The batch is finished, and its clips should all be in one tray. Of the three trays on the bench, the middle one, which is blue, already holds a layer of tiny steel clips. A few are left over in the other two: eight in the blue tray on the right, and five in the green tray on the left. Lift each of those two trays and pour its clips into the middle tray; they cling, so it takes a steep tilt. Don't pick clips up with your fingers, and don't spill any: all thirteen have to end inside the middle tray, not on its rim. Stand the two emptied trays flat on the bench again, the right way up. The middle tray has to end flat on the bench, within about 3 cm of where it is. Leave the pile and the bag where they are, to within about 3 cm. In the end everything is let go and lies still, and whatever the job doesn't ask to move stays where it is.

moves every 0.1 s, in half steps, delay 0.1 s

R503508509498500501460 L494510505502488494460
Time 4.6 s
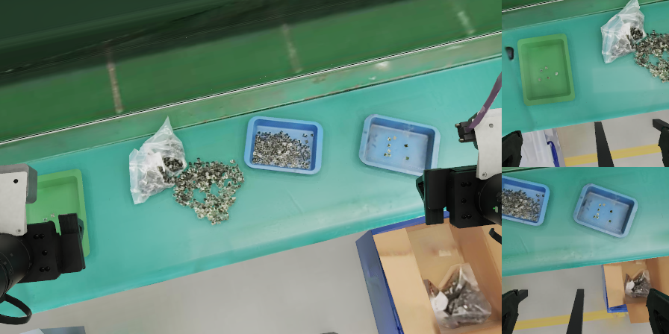C573 R569641290495589546599499513090 L433644272492589545599503511090

R507518519494500505460 L486518510504478487460
R518540543489502509470 L469546513504458474470
R529558563483504514490 L454566515504440466490
R537576576480506519495 L446584513504430459495
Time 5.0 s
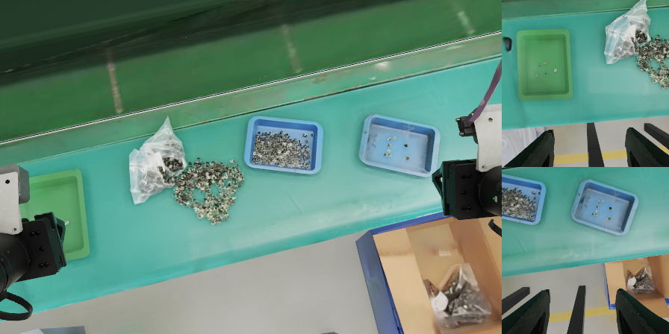C573 R571645294494591541599501511043 L430649272493590544597496524044

R542584582479508521500 L443590514505424457500
R544582582483508522500 L442592514507422456500
R545580580485508523500 L442592512507422456500
R544584574486508525500 L444592506509422457500
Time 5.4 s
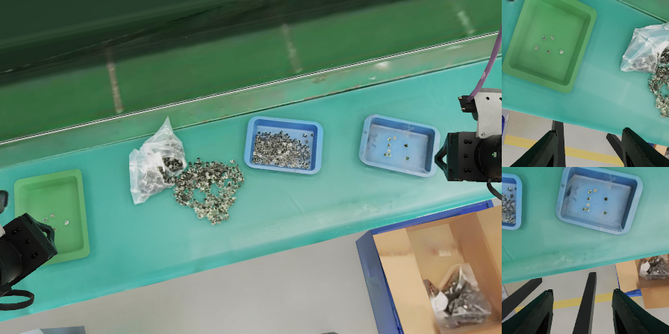C573 R580662306488596526599512502041 L422665272495592538578480559041

R544588570486508525500 L444590504508420459500
R543592563486510527500 L446590498508420459500
R543592559484510526500 L447590496508420459500
R543594553486512527500 L449592489508420459500
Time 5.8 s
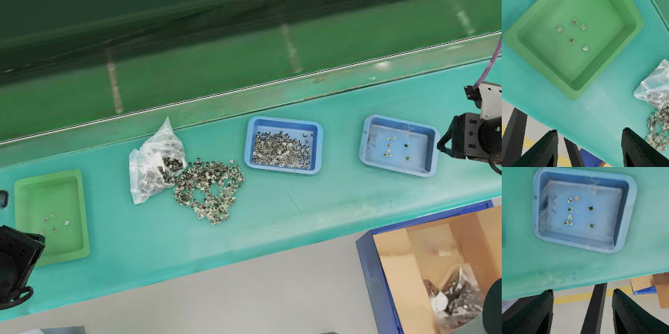C573 R589679316479596517597522493041 L413681270499593537542467584041

R542596546483512528500 L452594485506420458500
R534586533486510525500 L461584484505428462500
R528574525487510523500 L469574484506438466500
R514550510490506520500 L481554488505454476500
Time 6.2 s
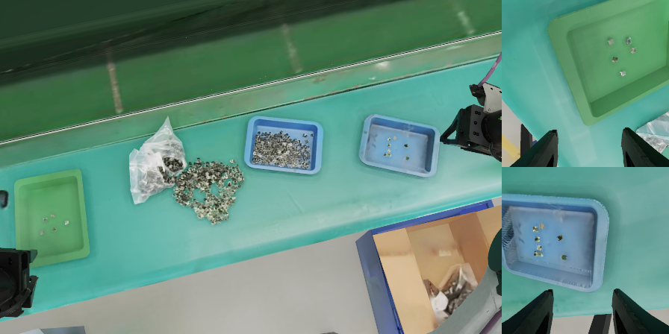C573 R598696325471595511594531484041 L406696266503593536499464593041

R506530508493504517500 L489540488503468482500
R496512499494502513500 L495522496502482488500
R491502495495500511500 L501512498500490492500
R488500490495500511500 L504506499500496494500
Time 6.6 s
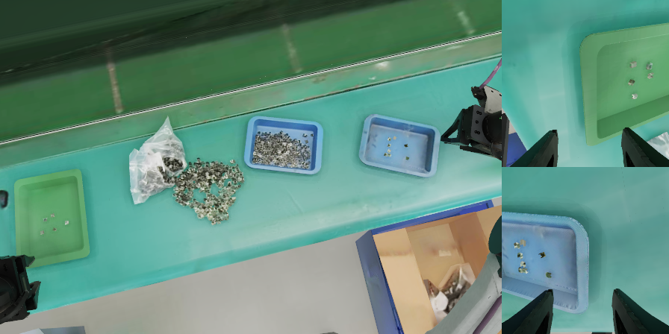C573 R601702327468594510592534481041 L403702265503593538482463591041

R488500490495500511500 L505504497500498494500
R486502490495500511500 L507506498500498494500
R489502488493500510500 L507506498
R490502491495500509500 L505504497
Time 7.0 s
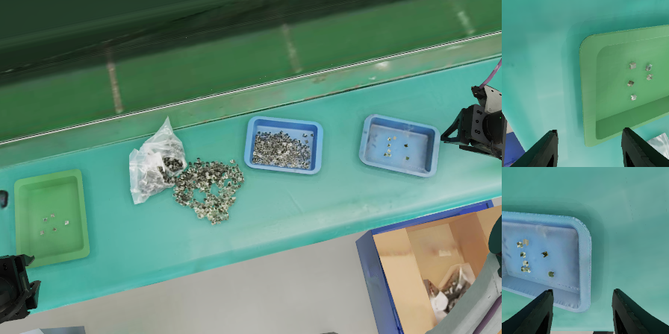C573 R601701327466594510592535481041 L403702265504592538481463591041

R494502492496500507500 L505504497
R495500494 L503502497
L503502497
L503502497
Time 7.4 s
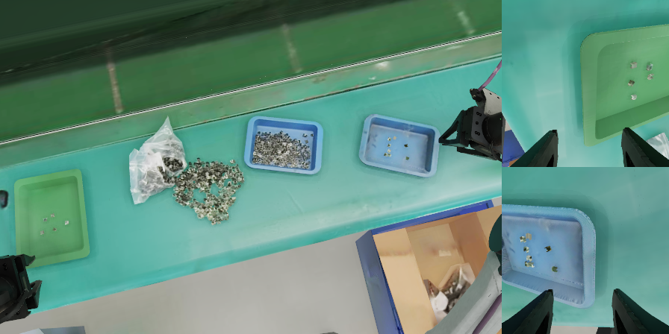C573 R600702326463593508590538479041 L403702265505592538480463591041

L503502497
L503502497
hold
R494516500496498499500 L504514507
R488530498492496500500 L507526519
R480548496487492500500 L509544532
R475558494485490502500 L509552547
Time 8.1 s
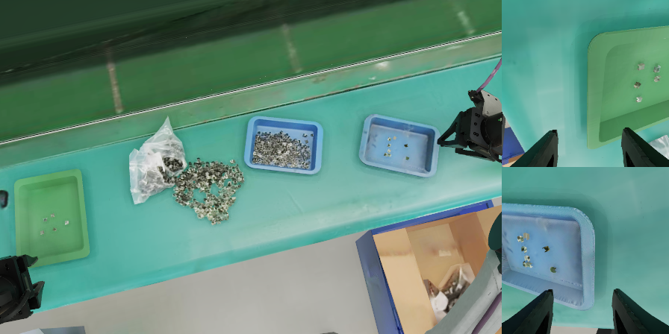C573 R599704326462592506590539479041 L404705265507593537478465591041

R472552496485490500491 L503546547502502507491
R476542497488490498491 L497538539503500509491
R484528497490492497487 L491526531505498510487
R490520497493494496492 L491520524505498510492
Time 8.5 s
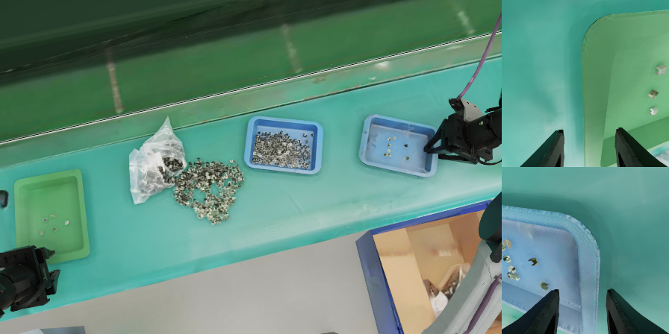C573 R595713325459591498590540480031 L407713270509593536478466592031

R495512494493496496490 L492512519503500509490
R498508493495496496494 L493506515502500509494
R498506493495496496492 L492502512502502509492
R498506493495498496495 L495502509500502506495
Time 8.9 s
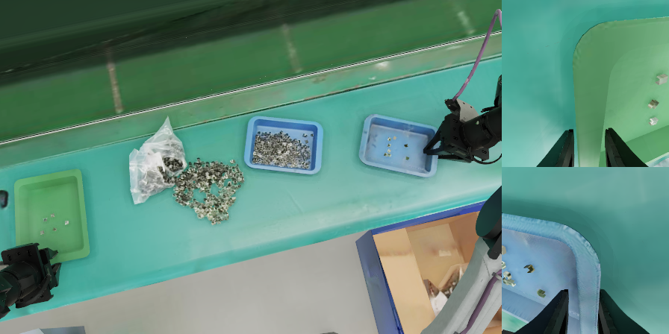C573 R595714326459591497590540480018 L406715271507592538478465591019

R498506493495498496493 L496504507500502506493
R498506493495498496495 L496504505500502506495
R498506493497498497487 L496502505501502504487
R497504495497498497490 L498502501499502502489
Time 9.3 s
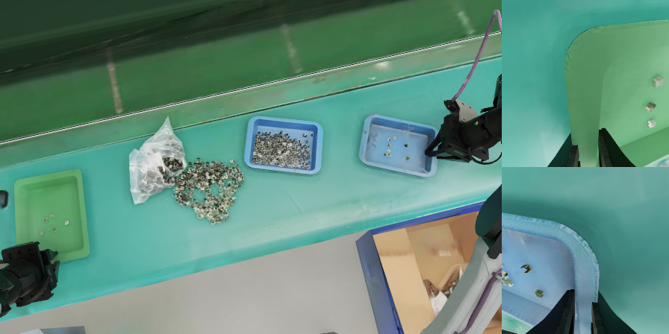C573 R595715325460591496590539481008 L406715272506592538479464591009

R499504498499500498495 L500502500499500502495
R499504496498500499495 L500502500500500500495
R501494496498500499495 L501492498500500500495
R503484497 L501482496
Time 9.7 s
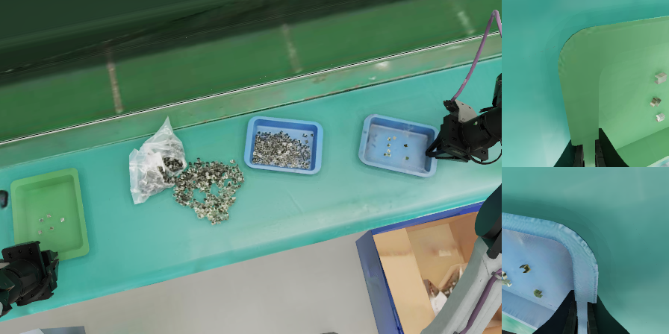C573 R595715325460592495590538481006 L406715272505592538479464591006

R499456496 L505452497
R495428496 L509424498
R477418499 L520410508
R462414501 L528410519505500504495
R466428500 L524436516
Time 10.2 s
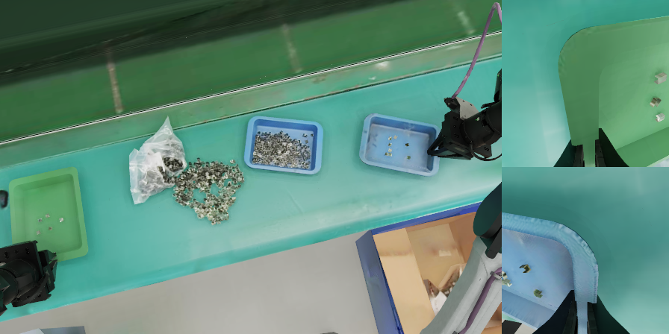C573 R593710325461592492591537481006 L408708272506593537480465592006

R480436502506504500495 L515462505
R495448503508506500495 L499474502
R501458502506506500495 L494474505
R504460501506506500495 L493472508505498504495
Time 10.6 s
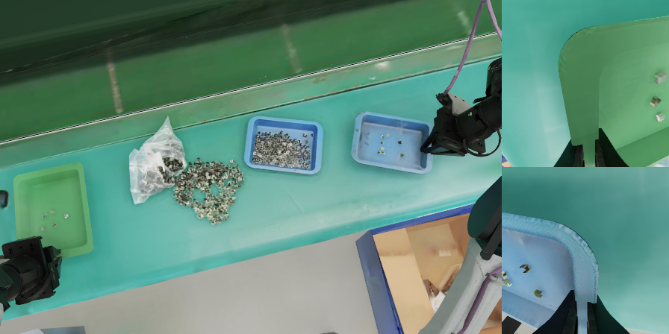C573 R589707325461592490591537482006 L411705272507593535479467592006

R504460501508506500495 L493472508505498504495
R503464503508504500495 L493474510507500504495
R503474503506504502495 L493480508505500504495
R503490503 L497490503
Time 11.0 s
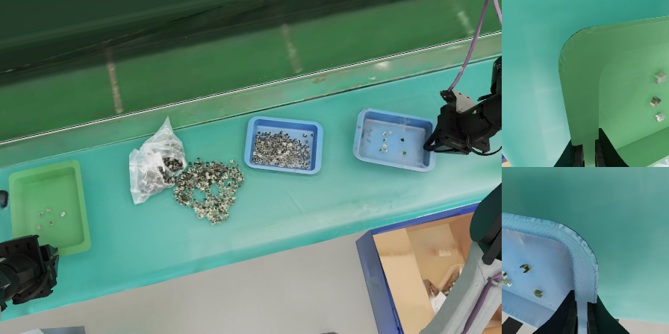C573 R589702325462592493592536482006 L411703273505593537479465591006

hold
R499504504
R496504505
R499504504
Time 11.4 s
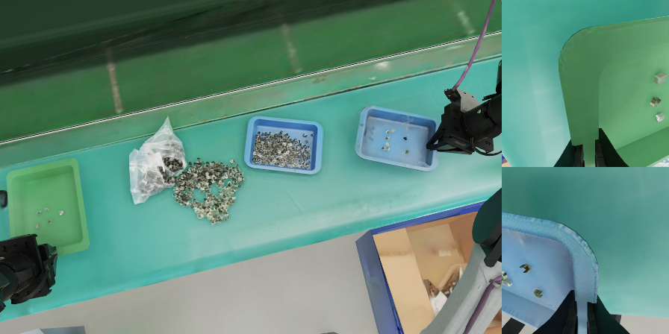C573 R590701324461592494591537481006 L410702273505593537479464591006

R499504504
R499506504
R499506502
R500508500
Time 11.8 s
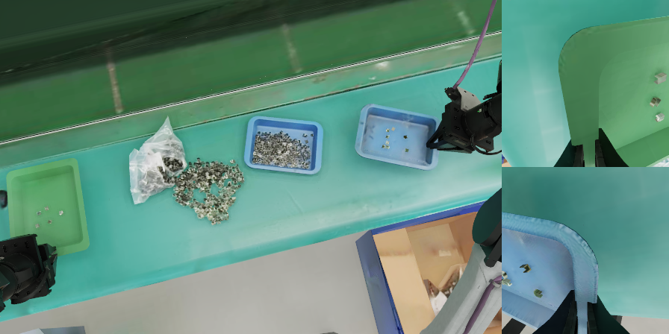C573 R590701325461592495591537481006 L410702273505593537479464591006

R498508499
R499508498
R499508498
R499508498
R499508498
R501508498
R500504500
hold
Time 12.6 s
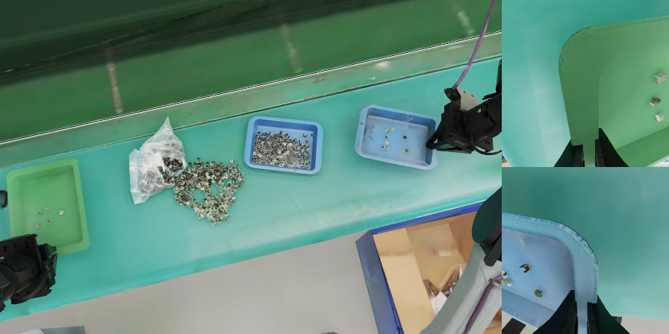C573 R590701325461592494591538481006 L411702273505593537479464591006

hold
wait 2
R497492518509502492495
R493486536520506483495
R470462550532506470495
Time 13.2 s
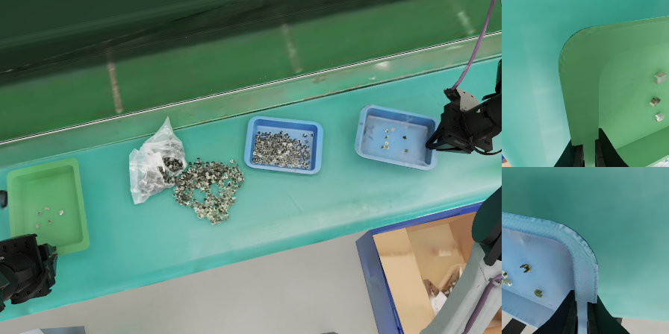C573 R590702326461592495591537480006 L411702273505593538479464591006

R448432560541504460495
R430396571554498452495
R427378576562494448495
R429388570562490446495
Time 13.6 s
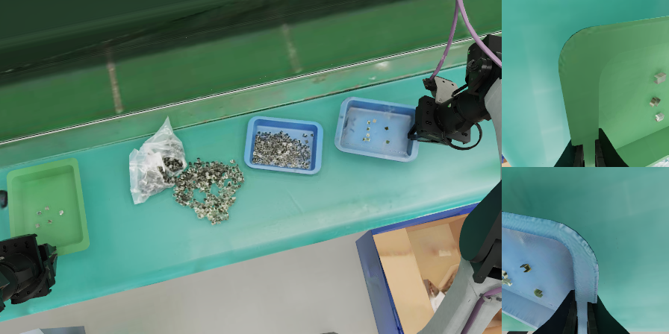C573 R578697330475597506596525487006 L411702273505593538479464591006

R436400566562490446495
R442412562564486448495
R446410561566482449495
R450404560570480450495
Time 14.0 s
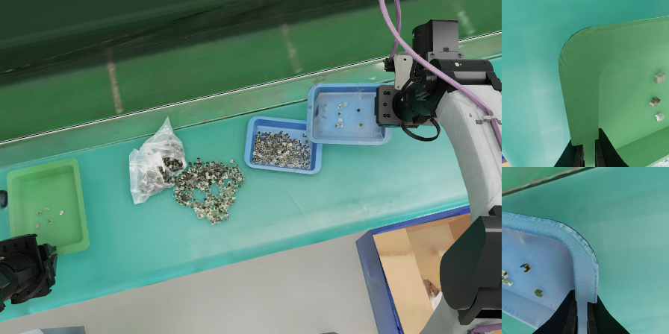C573 R562686335495596527600505504006 L411702273505593538479464591006

R451396558572478449495
R453392551573476447495
R455388545575476445495
R460388534579482447495
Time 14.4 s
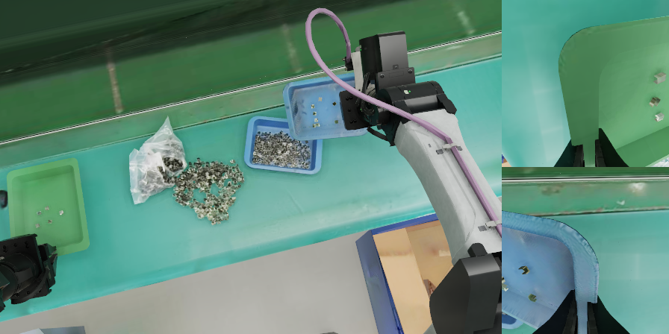C573 R550680338508587549596480519006 L411702273505593538479464591006

R463384524582488450495
R465384510587492455495
R465380504591496463495
R473384492590498471495
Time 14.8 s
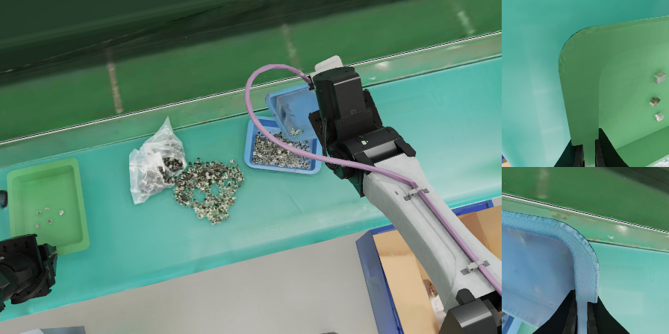C573 R540676334518568571585453525006 L411702273505593538479464591006

R479384487590498477495
R484388478588500479495
R483388472586502478495
R481390467582504479495
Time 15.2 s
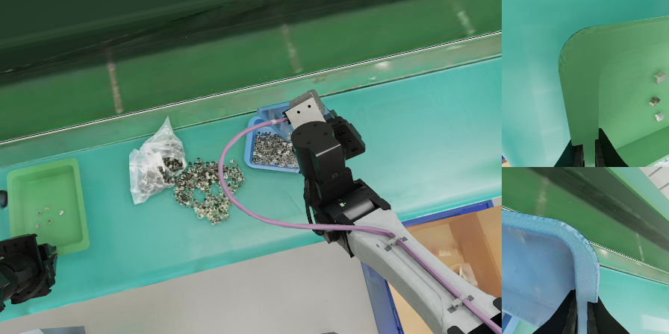C573 R534675328519544588572433518006 L410702273505593538479464591006

R480392463579506480495
R485402460574506485495
R489422459565508486495
R496456463548508485495
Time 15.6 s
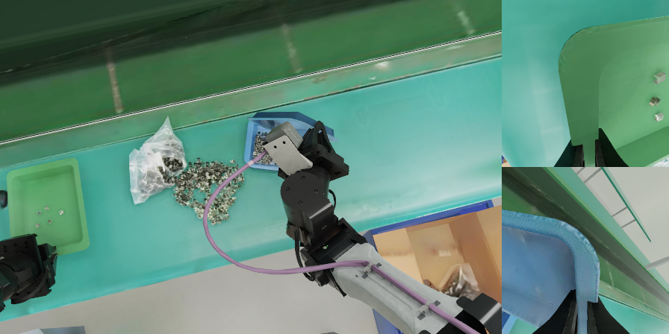C573 R528671321517517597559419504006 L410702273505593538479464591006

R500476465536506486495
R506478473526506491495
R511480478520506496495
R512468487520508504495
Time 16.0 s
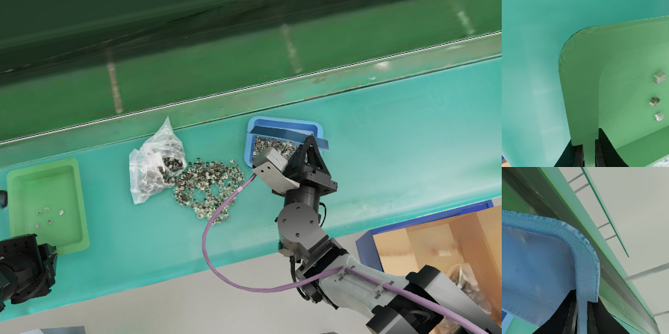C573 R525676317515508599546411500006 L410702273505593538479464591006

R514466490519508508495
R513462491518508510495
R514464490515508511495
R514466490515508511495
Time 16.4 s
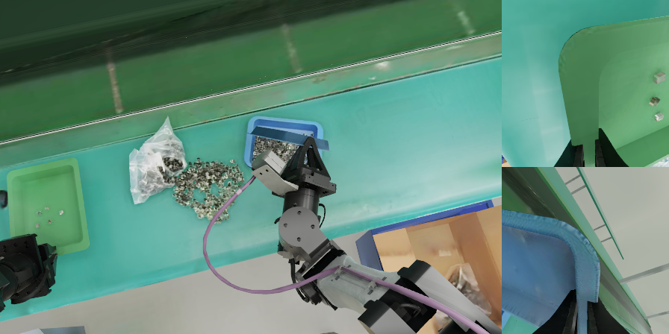C573 R525676317515505599544410498006 L410702273505593538479464591006

R514468490514508510495
R511470493514506510495
R507472496512504510495
R505476497510502509495
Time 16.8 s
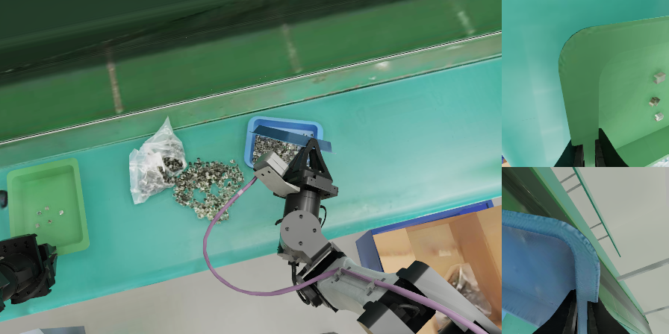C573 R526675316518503598545411494006 L410702273505593538479464591006

R502482499506500506495
R500488500505500506495
R500492500
R498494499
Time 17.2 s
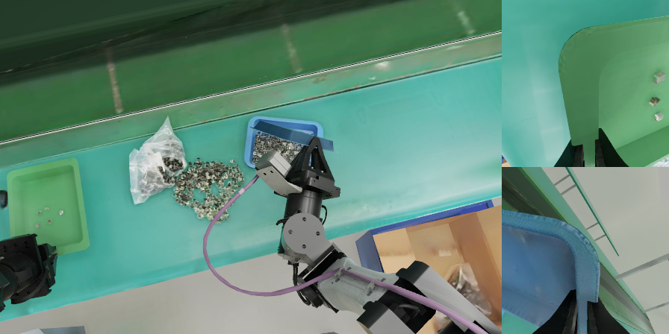C573 R527673315519500598547412491006 L410702273505593538479464591006

R498496499
hold
hold
hold
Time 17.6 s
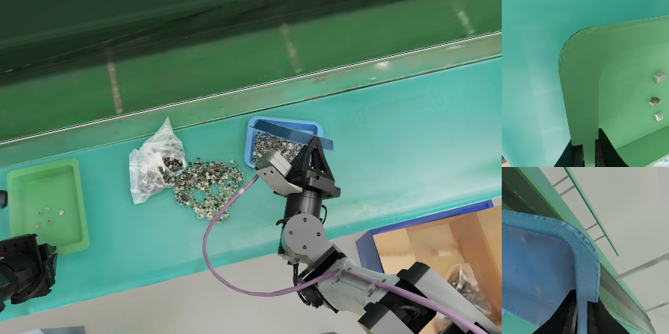C573 R527672315519500598548413490006 L410702273505593538479464591006

hold
hold
R502496501494498498495 L506488495496508499495
R504490501491498495495 L509472490492516498495
R516488503480496492495 L514432496489530501495
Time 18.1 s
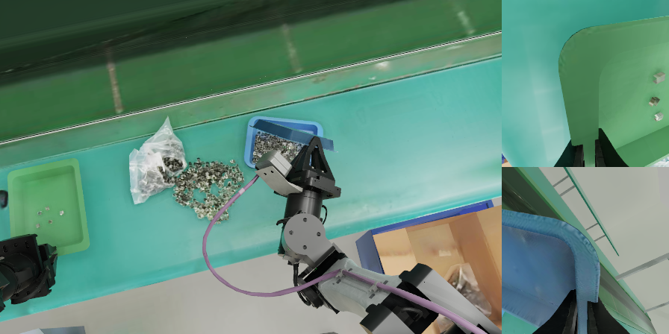C573 R527671315519500598548413491006 L411702273506593537481465592006

R528496504469494486495 L515394505486540504495
R540504506458494487495 L530372519484548512495
R548510508452494487495 L551368526480556517495
R548520506444494491495 L577396536474562523495
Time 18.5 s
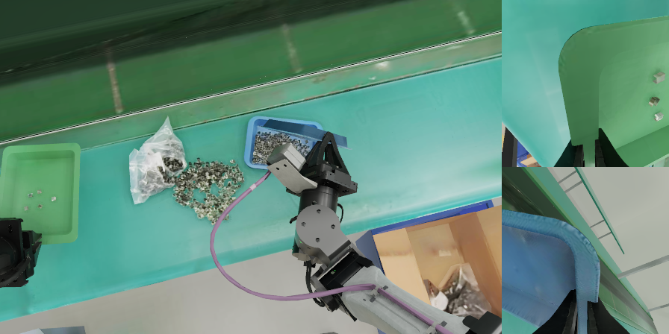C573 R532664315518508598547412498006 L411684279506593535500465594006

R549528502439494494495 L588422541472564529495
R555542498433496501495 L594460554472566536495
R559550493427498505495 L592486563471566539495
R566562489422504516495 L586500574476566543495
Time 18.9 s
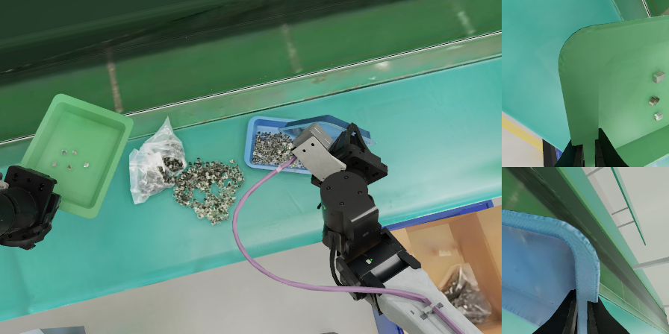C573 R541661317518529594549414517006 L427668290502595530539471587006

R568568483418508523495 L581500585484566547495
R571578480415514533495 L578498595494568548495
R572592478411518540495 L577496603501568551495
R568606475408524547495 L579496605507568552495
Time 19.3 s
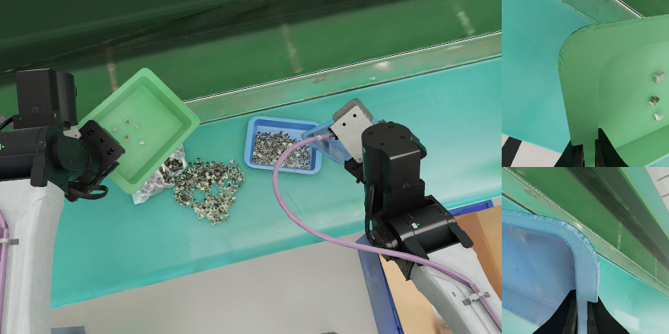C573 R555663319519558579561430537006 L444667305494596528574485566006

R566608470411528552495 L580496610513568552495
R560602468416534558495 L583492611519568554495
R555594469419538561495 L583490611523566555495
R551590470424542565495 L586484608526562560495
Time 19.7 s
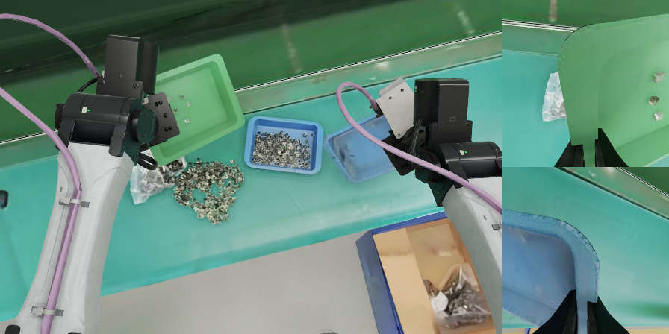C573 R569675321514586549582462543006 L460666320486591539594500533006

R547588468426546565495 L589478606529560561495
R544588465429550568495 L586472595535552565495
R540588466433552570495 L581466585540544569495
R537596467437554569495 L573462564547532566495
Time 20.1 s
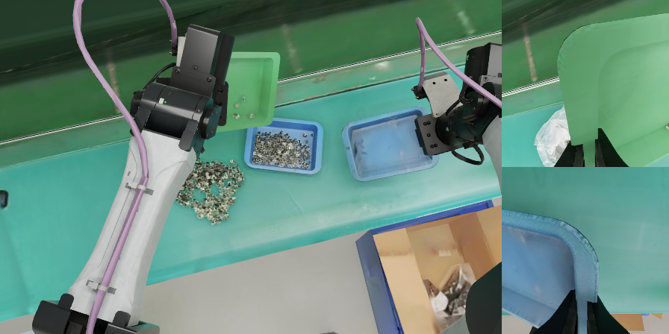C573 R583687323497598521597498524006 L477663332480580557597524501006

R535600469440554567495 L570466546552522564495
R527604473446548561495 L559478518555514554495
R521602473454542555495 L552454499563510542495
R503584470464528541495 L540426487570508532495
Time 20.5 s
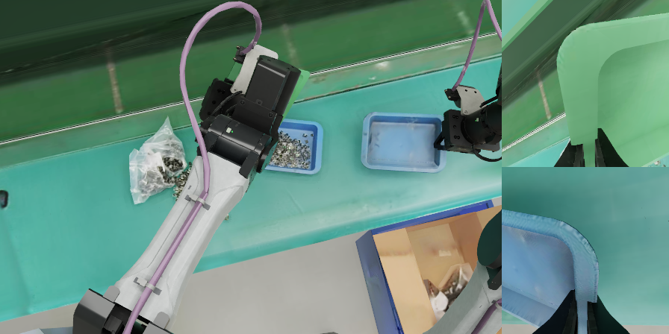C573 R594703325475597504597525494006 L489669335471562573584553488006

R490566470474516532495 L532408485574508525495
R482544471480506523495 L530412478572506526495
R478534477486502519495 L532422472567506527495
R478530477487500517495 L536432465563504527495
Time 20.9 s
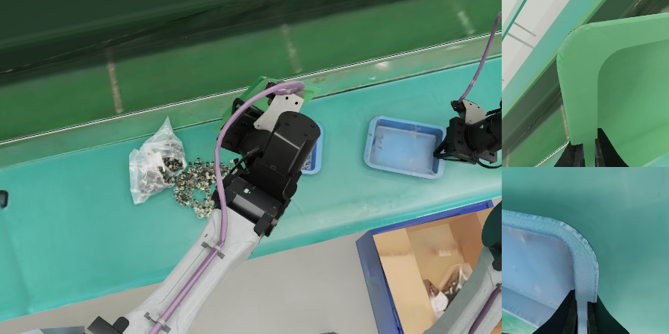C573 R597711324467594500593533483006 L495666329472538588572569494006

R480530477487500517495 L537434461559502526495
R480528475485500516519 L532438457556502523495
R480526475485500516519 L525444458552502520495
R480522475485500516518 L518472462538502520495
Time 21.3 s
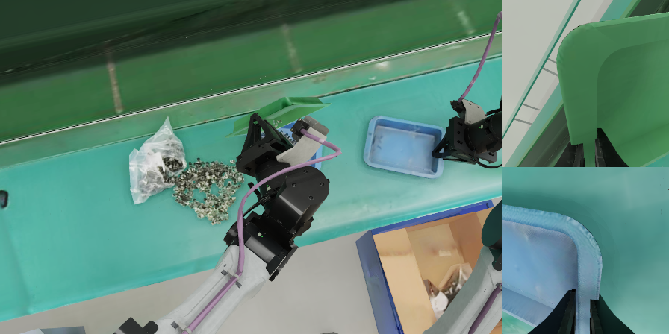C573 R597712324466594500593534483016 L501665322476514596558581503006

R483516474485500514505 L514500467527502521495
R487502475490502514515 L511522476513500519495
R489490476492504514513 L507536483506500516495
R495462475496504513507 L505524491503498509495
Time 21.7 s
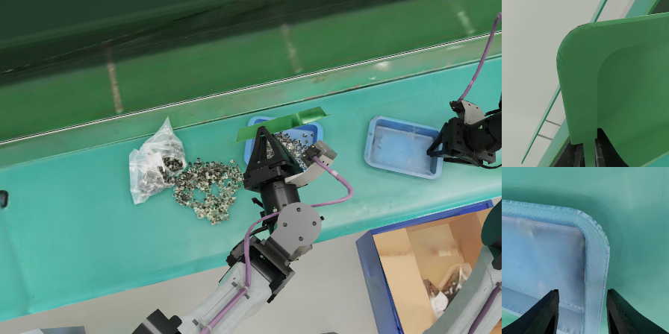C573 R597712324466594500593534483036 L504665317479501598548587509006

R501434477503506511500 L502512494
R510412482505508510500 L503508497
R513400485508508509500 L503510497
R507422485503506509500 L503512497
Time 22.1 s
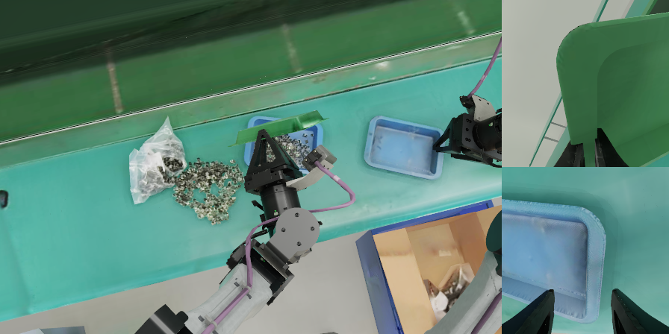C573 R599705325467594506592534482040 L504666317479500598545589510006

R498446485498504512500 L503514497
R489470480494502513500 L503512497
R486482477492500514500 L501508498
R487488475492500514500
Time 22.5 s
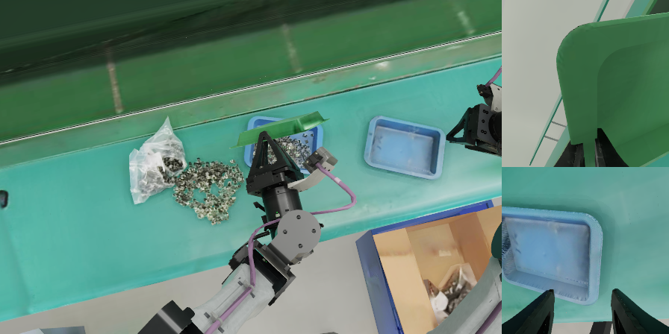C573 R602698326468594511593534482040 L504667317478499598545589511006

R488488478492500514500
R488488478492500512500
R489488480492500512500
R489494480493500510500
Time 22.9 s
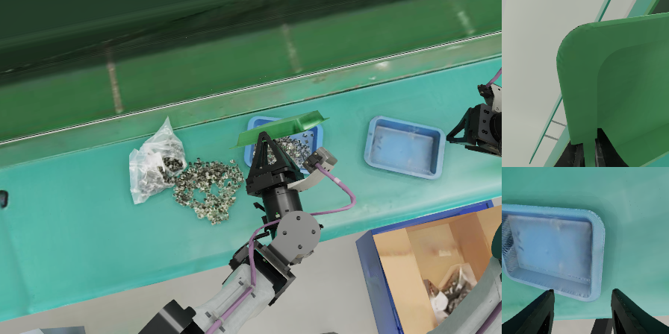C573 R601697325466594510592535482040 L504667317478498597545588512006

R490496484493500508500
R491502487496498507500
R494502492
R499504498
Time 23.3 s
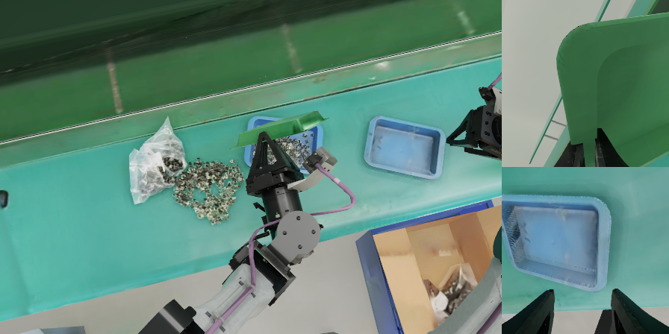C573 R600695323463592508590538480040 L504667317478498597545588512006

R500506500
R502506501
R502506501
R502506501
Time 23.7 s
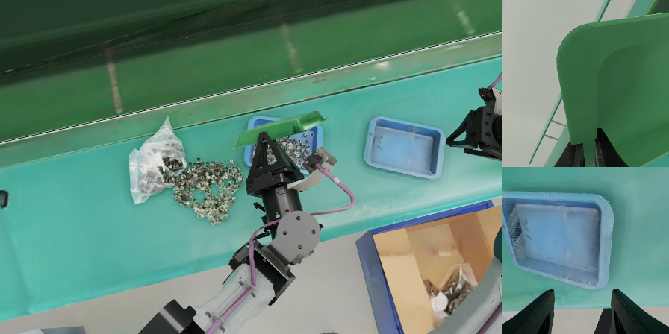C573 R600695323462592508590539481040 L504667317478498597545588512006

R502504501
R500506500
R502506501
R500504500
R502504501
R500504500
R500504500
R500504500
R500504500
hold
R500504500
R500504500 L489496495495500494495
R500504500 L478492489491500489495
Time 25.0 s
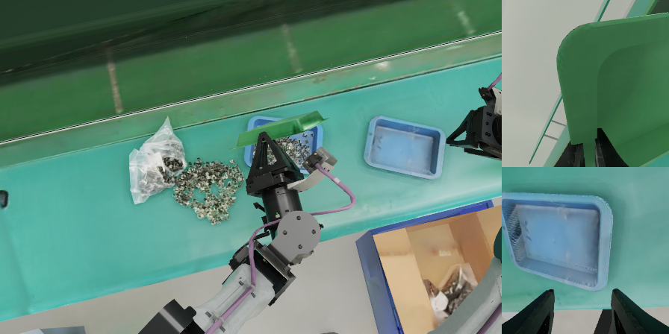C573 R600695323462592508590539481040 L504668316478499597545588511006

L442486472485496474495
L413466457483490461495
L388462447482484449495
L380476447478478443495
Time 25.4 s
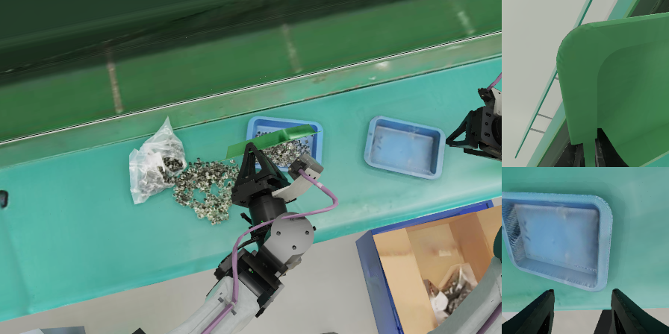C573 R600696323462592508590539481040 L497668311477510597554584504006

L383506444472476441495
L387526439466474440495
L388534435465470435495
L389534431465466431495
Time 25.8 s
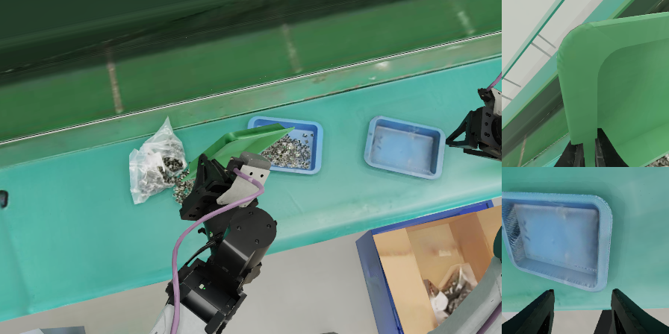C573 R600696323462592508590539481040 L479664304470528591576565505006

L392530430466460425495
L398522431470456420495
L405510436475450417495
L410504437478448414495
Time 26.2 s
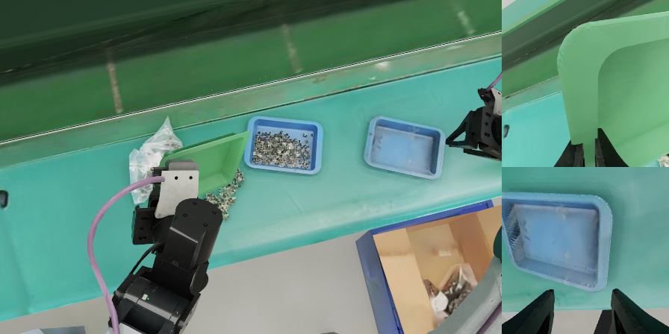C573 R600696323462592508590539481040 L461670294465554577592536516006

L416504439482444415495
L420504440484444416495
L428504442487442419495
L431502446491440420495
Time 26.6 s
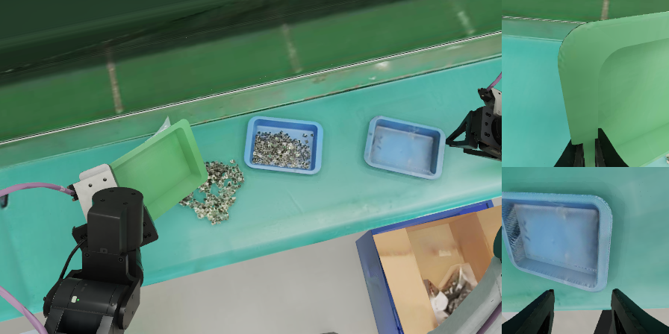C573 R600696323462592508590539481040 L444672286468575559589502546006

L435506451497440422495
L436512457498438424495
L436526464499438427495
L438534471501438429495
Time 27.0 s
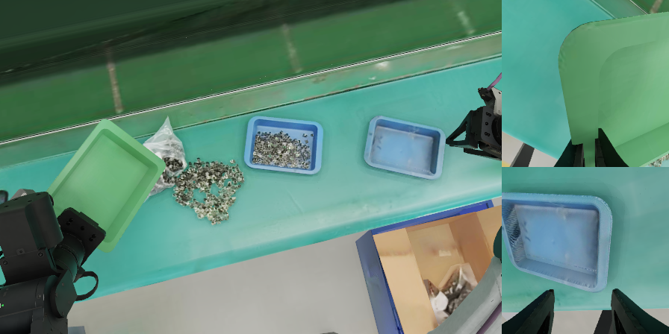C573 R600696323462592508590539481040 L430676279479587545561475575006

L436552476504438432495
L435566480507440437495
L438598483508446446495
L444624485508450452495
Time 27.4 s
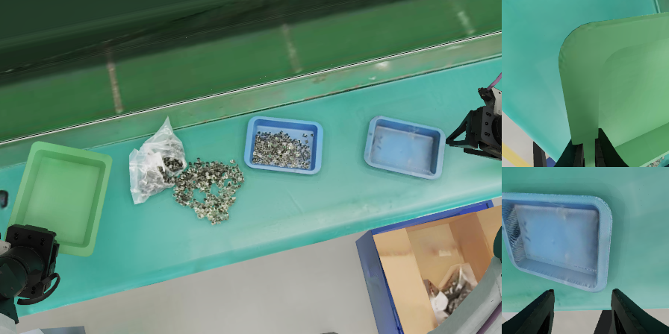C573 R600696323462592508590539481040 L416687273493592538518464592006

L457624489507460462495
L461608497509468471495
L469574505511480485495
L477554506509486490495
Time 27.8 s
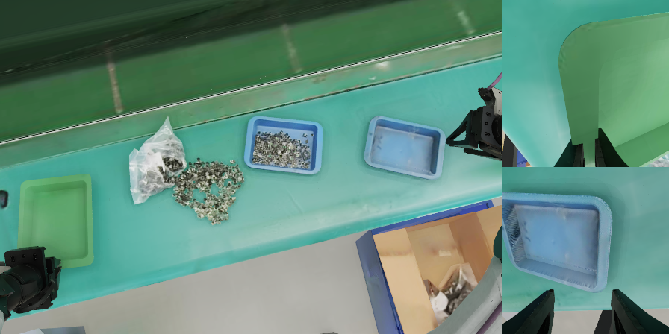C573 R600696323462592508590539481040 L410709268506594534487467594006

L488532507507494496495
L492522506506498500495
L496514501
L499510498
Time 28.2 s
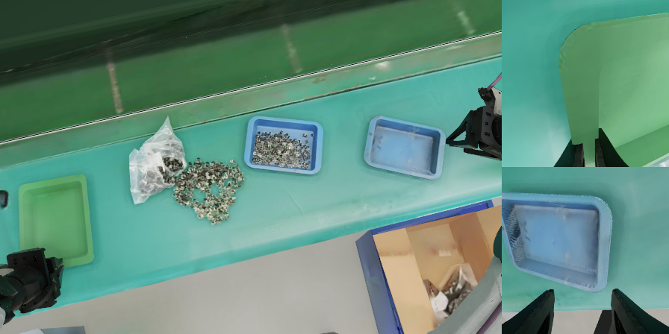C573 R600696323462592508590539481040 L409715269507593537483465592006

L499506496500500500519
L499504496500500500519
L500502494500500500519
L501496490499500498505
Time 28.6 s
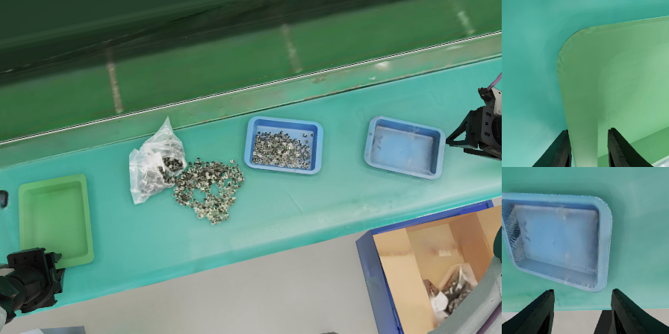C573 R600696323462592508590539481040 L408715269506592538483464592024

L502484486499500498515
L503470482499500498513
L499444475499500498507
L495420467
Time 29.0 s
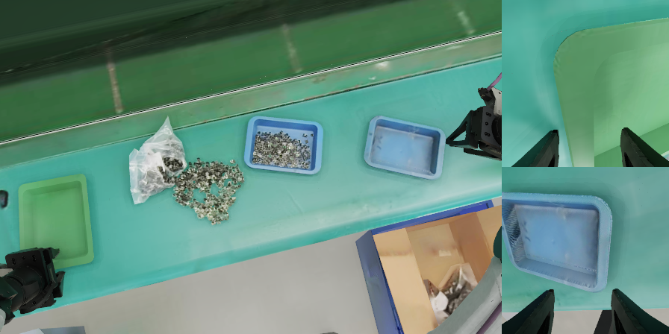C573 R600696323462592508590539481040 L408714269507592538482463591040

L485402468
L480400469
L490424470499506498500
L500446471495508494500
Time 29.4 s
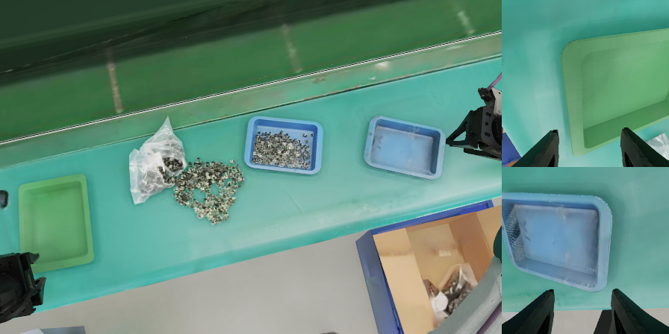C573 R600696323462592508590539481040 L404702266504592539480462590040

L511468476495508494500
L511476485497508497500
L510480488501506498500
L504478493
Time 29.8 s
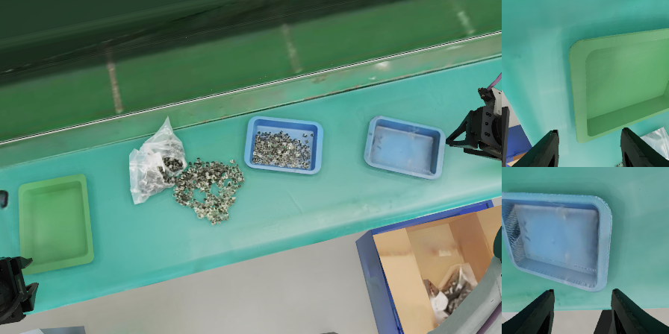C573 R600696323462592508590539481040 L404699264506593537480465592040

L502478494
L501478496
L501480498
L500484500
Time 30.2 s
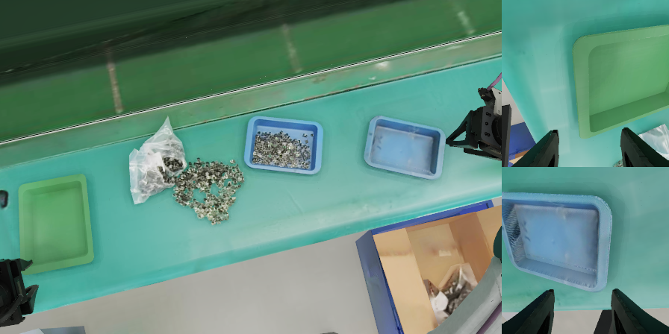C573 R600696323462592508590539481040 L404698263507593537481465592040

L500492500
hold
hold
hold
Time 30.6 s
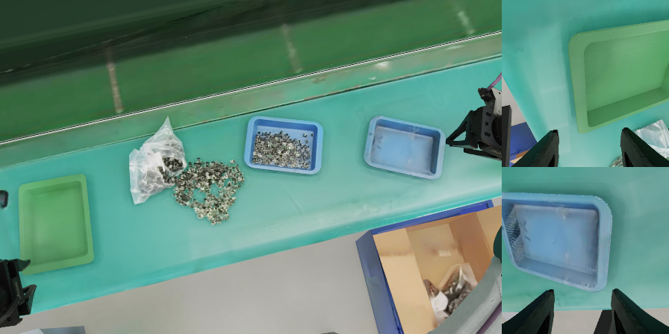C573 R600696323462592508590539481040 L404696263507592538483464592040

hold
hold
hold
hold
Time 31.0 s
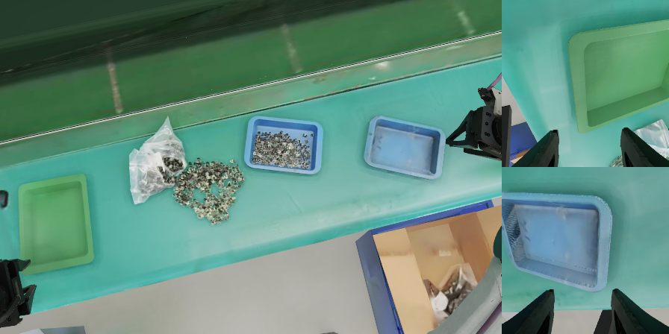C573 R600696323462592508590539481040 L404696263507592538483464592040

hold
hold
hold
hold
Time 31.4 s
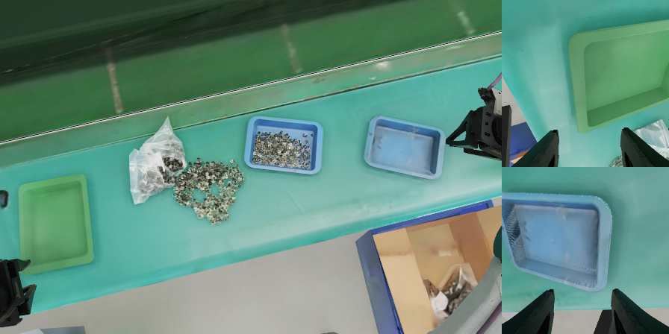C573 R600696323462592508590539481040 L404696263507592538483464592040

hold
hold
hold
hold
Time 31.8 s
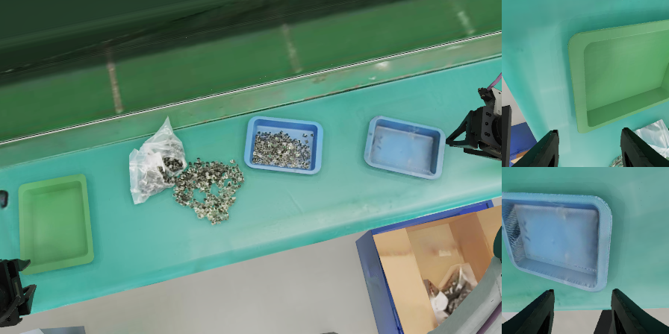C573 R600696323462592508590539481040 L404696263507592538483464592040

done
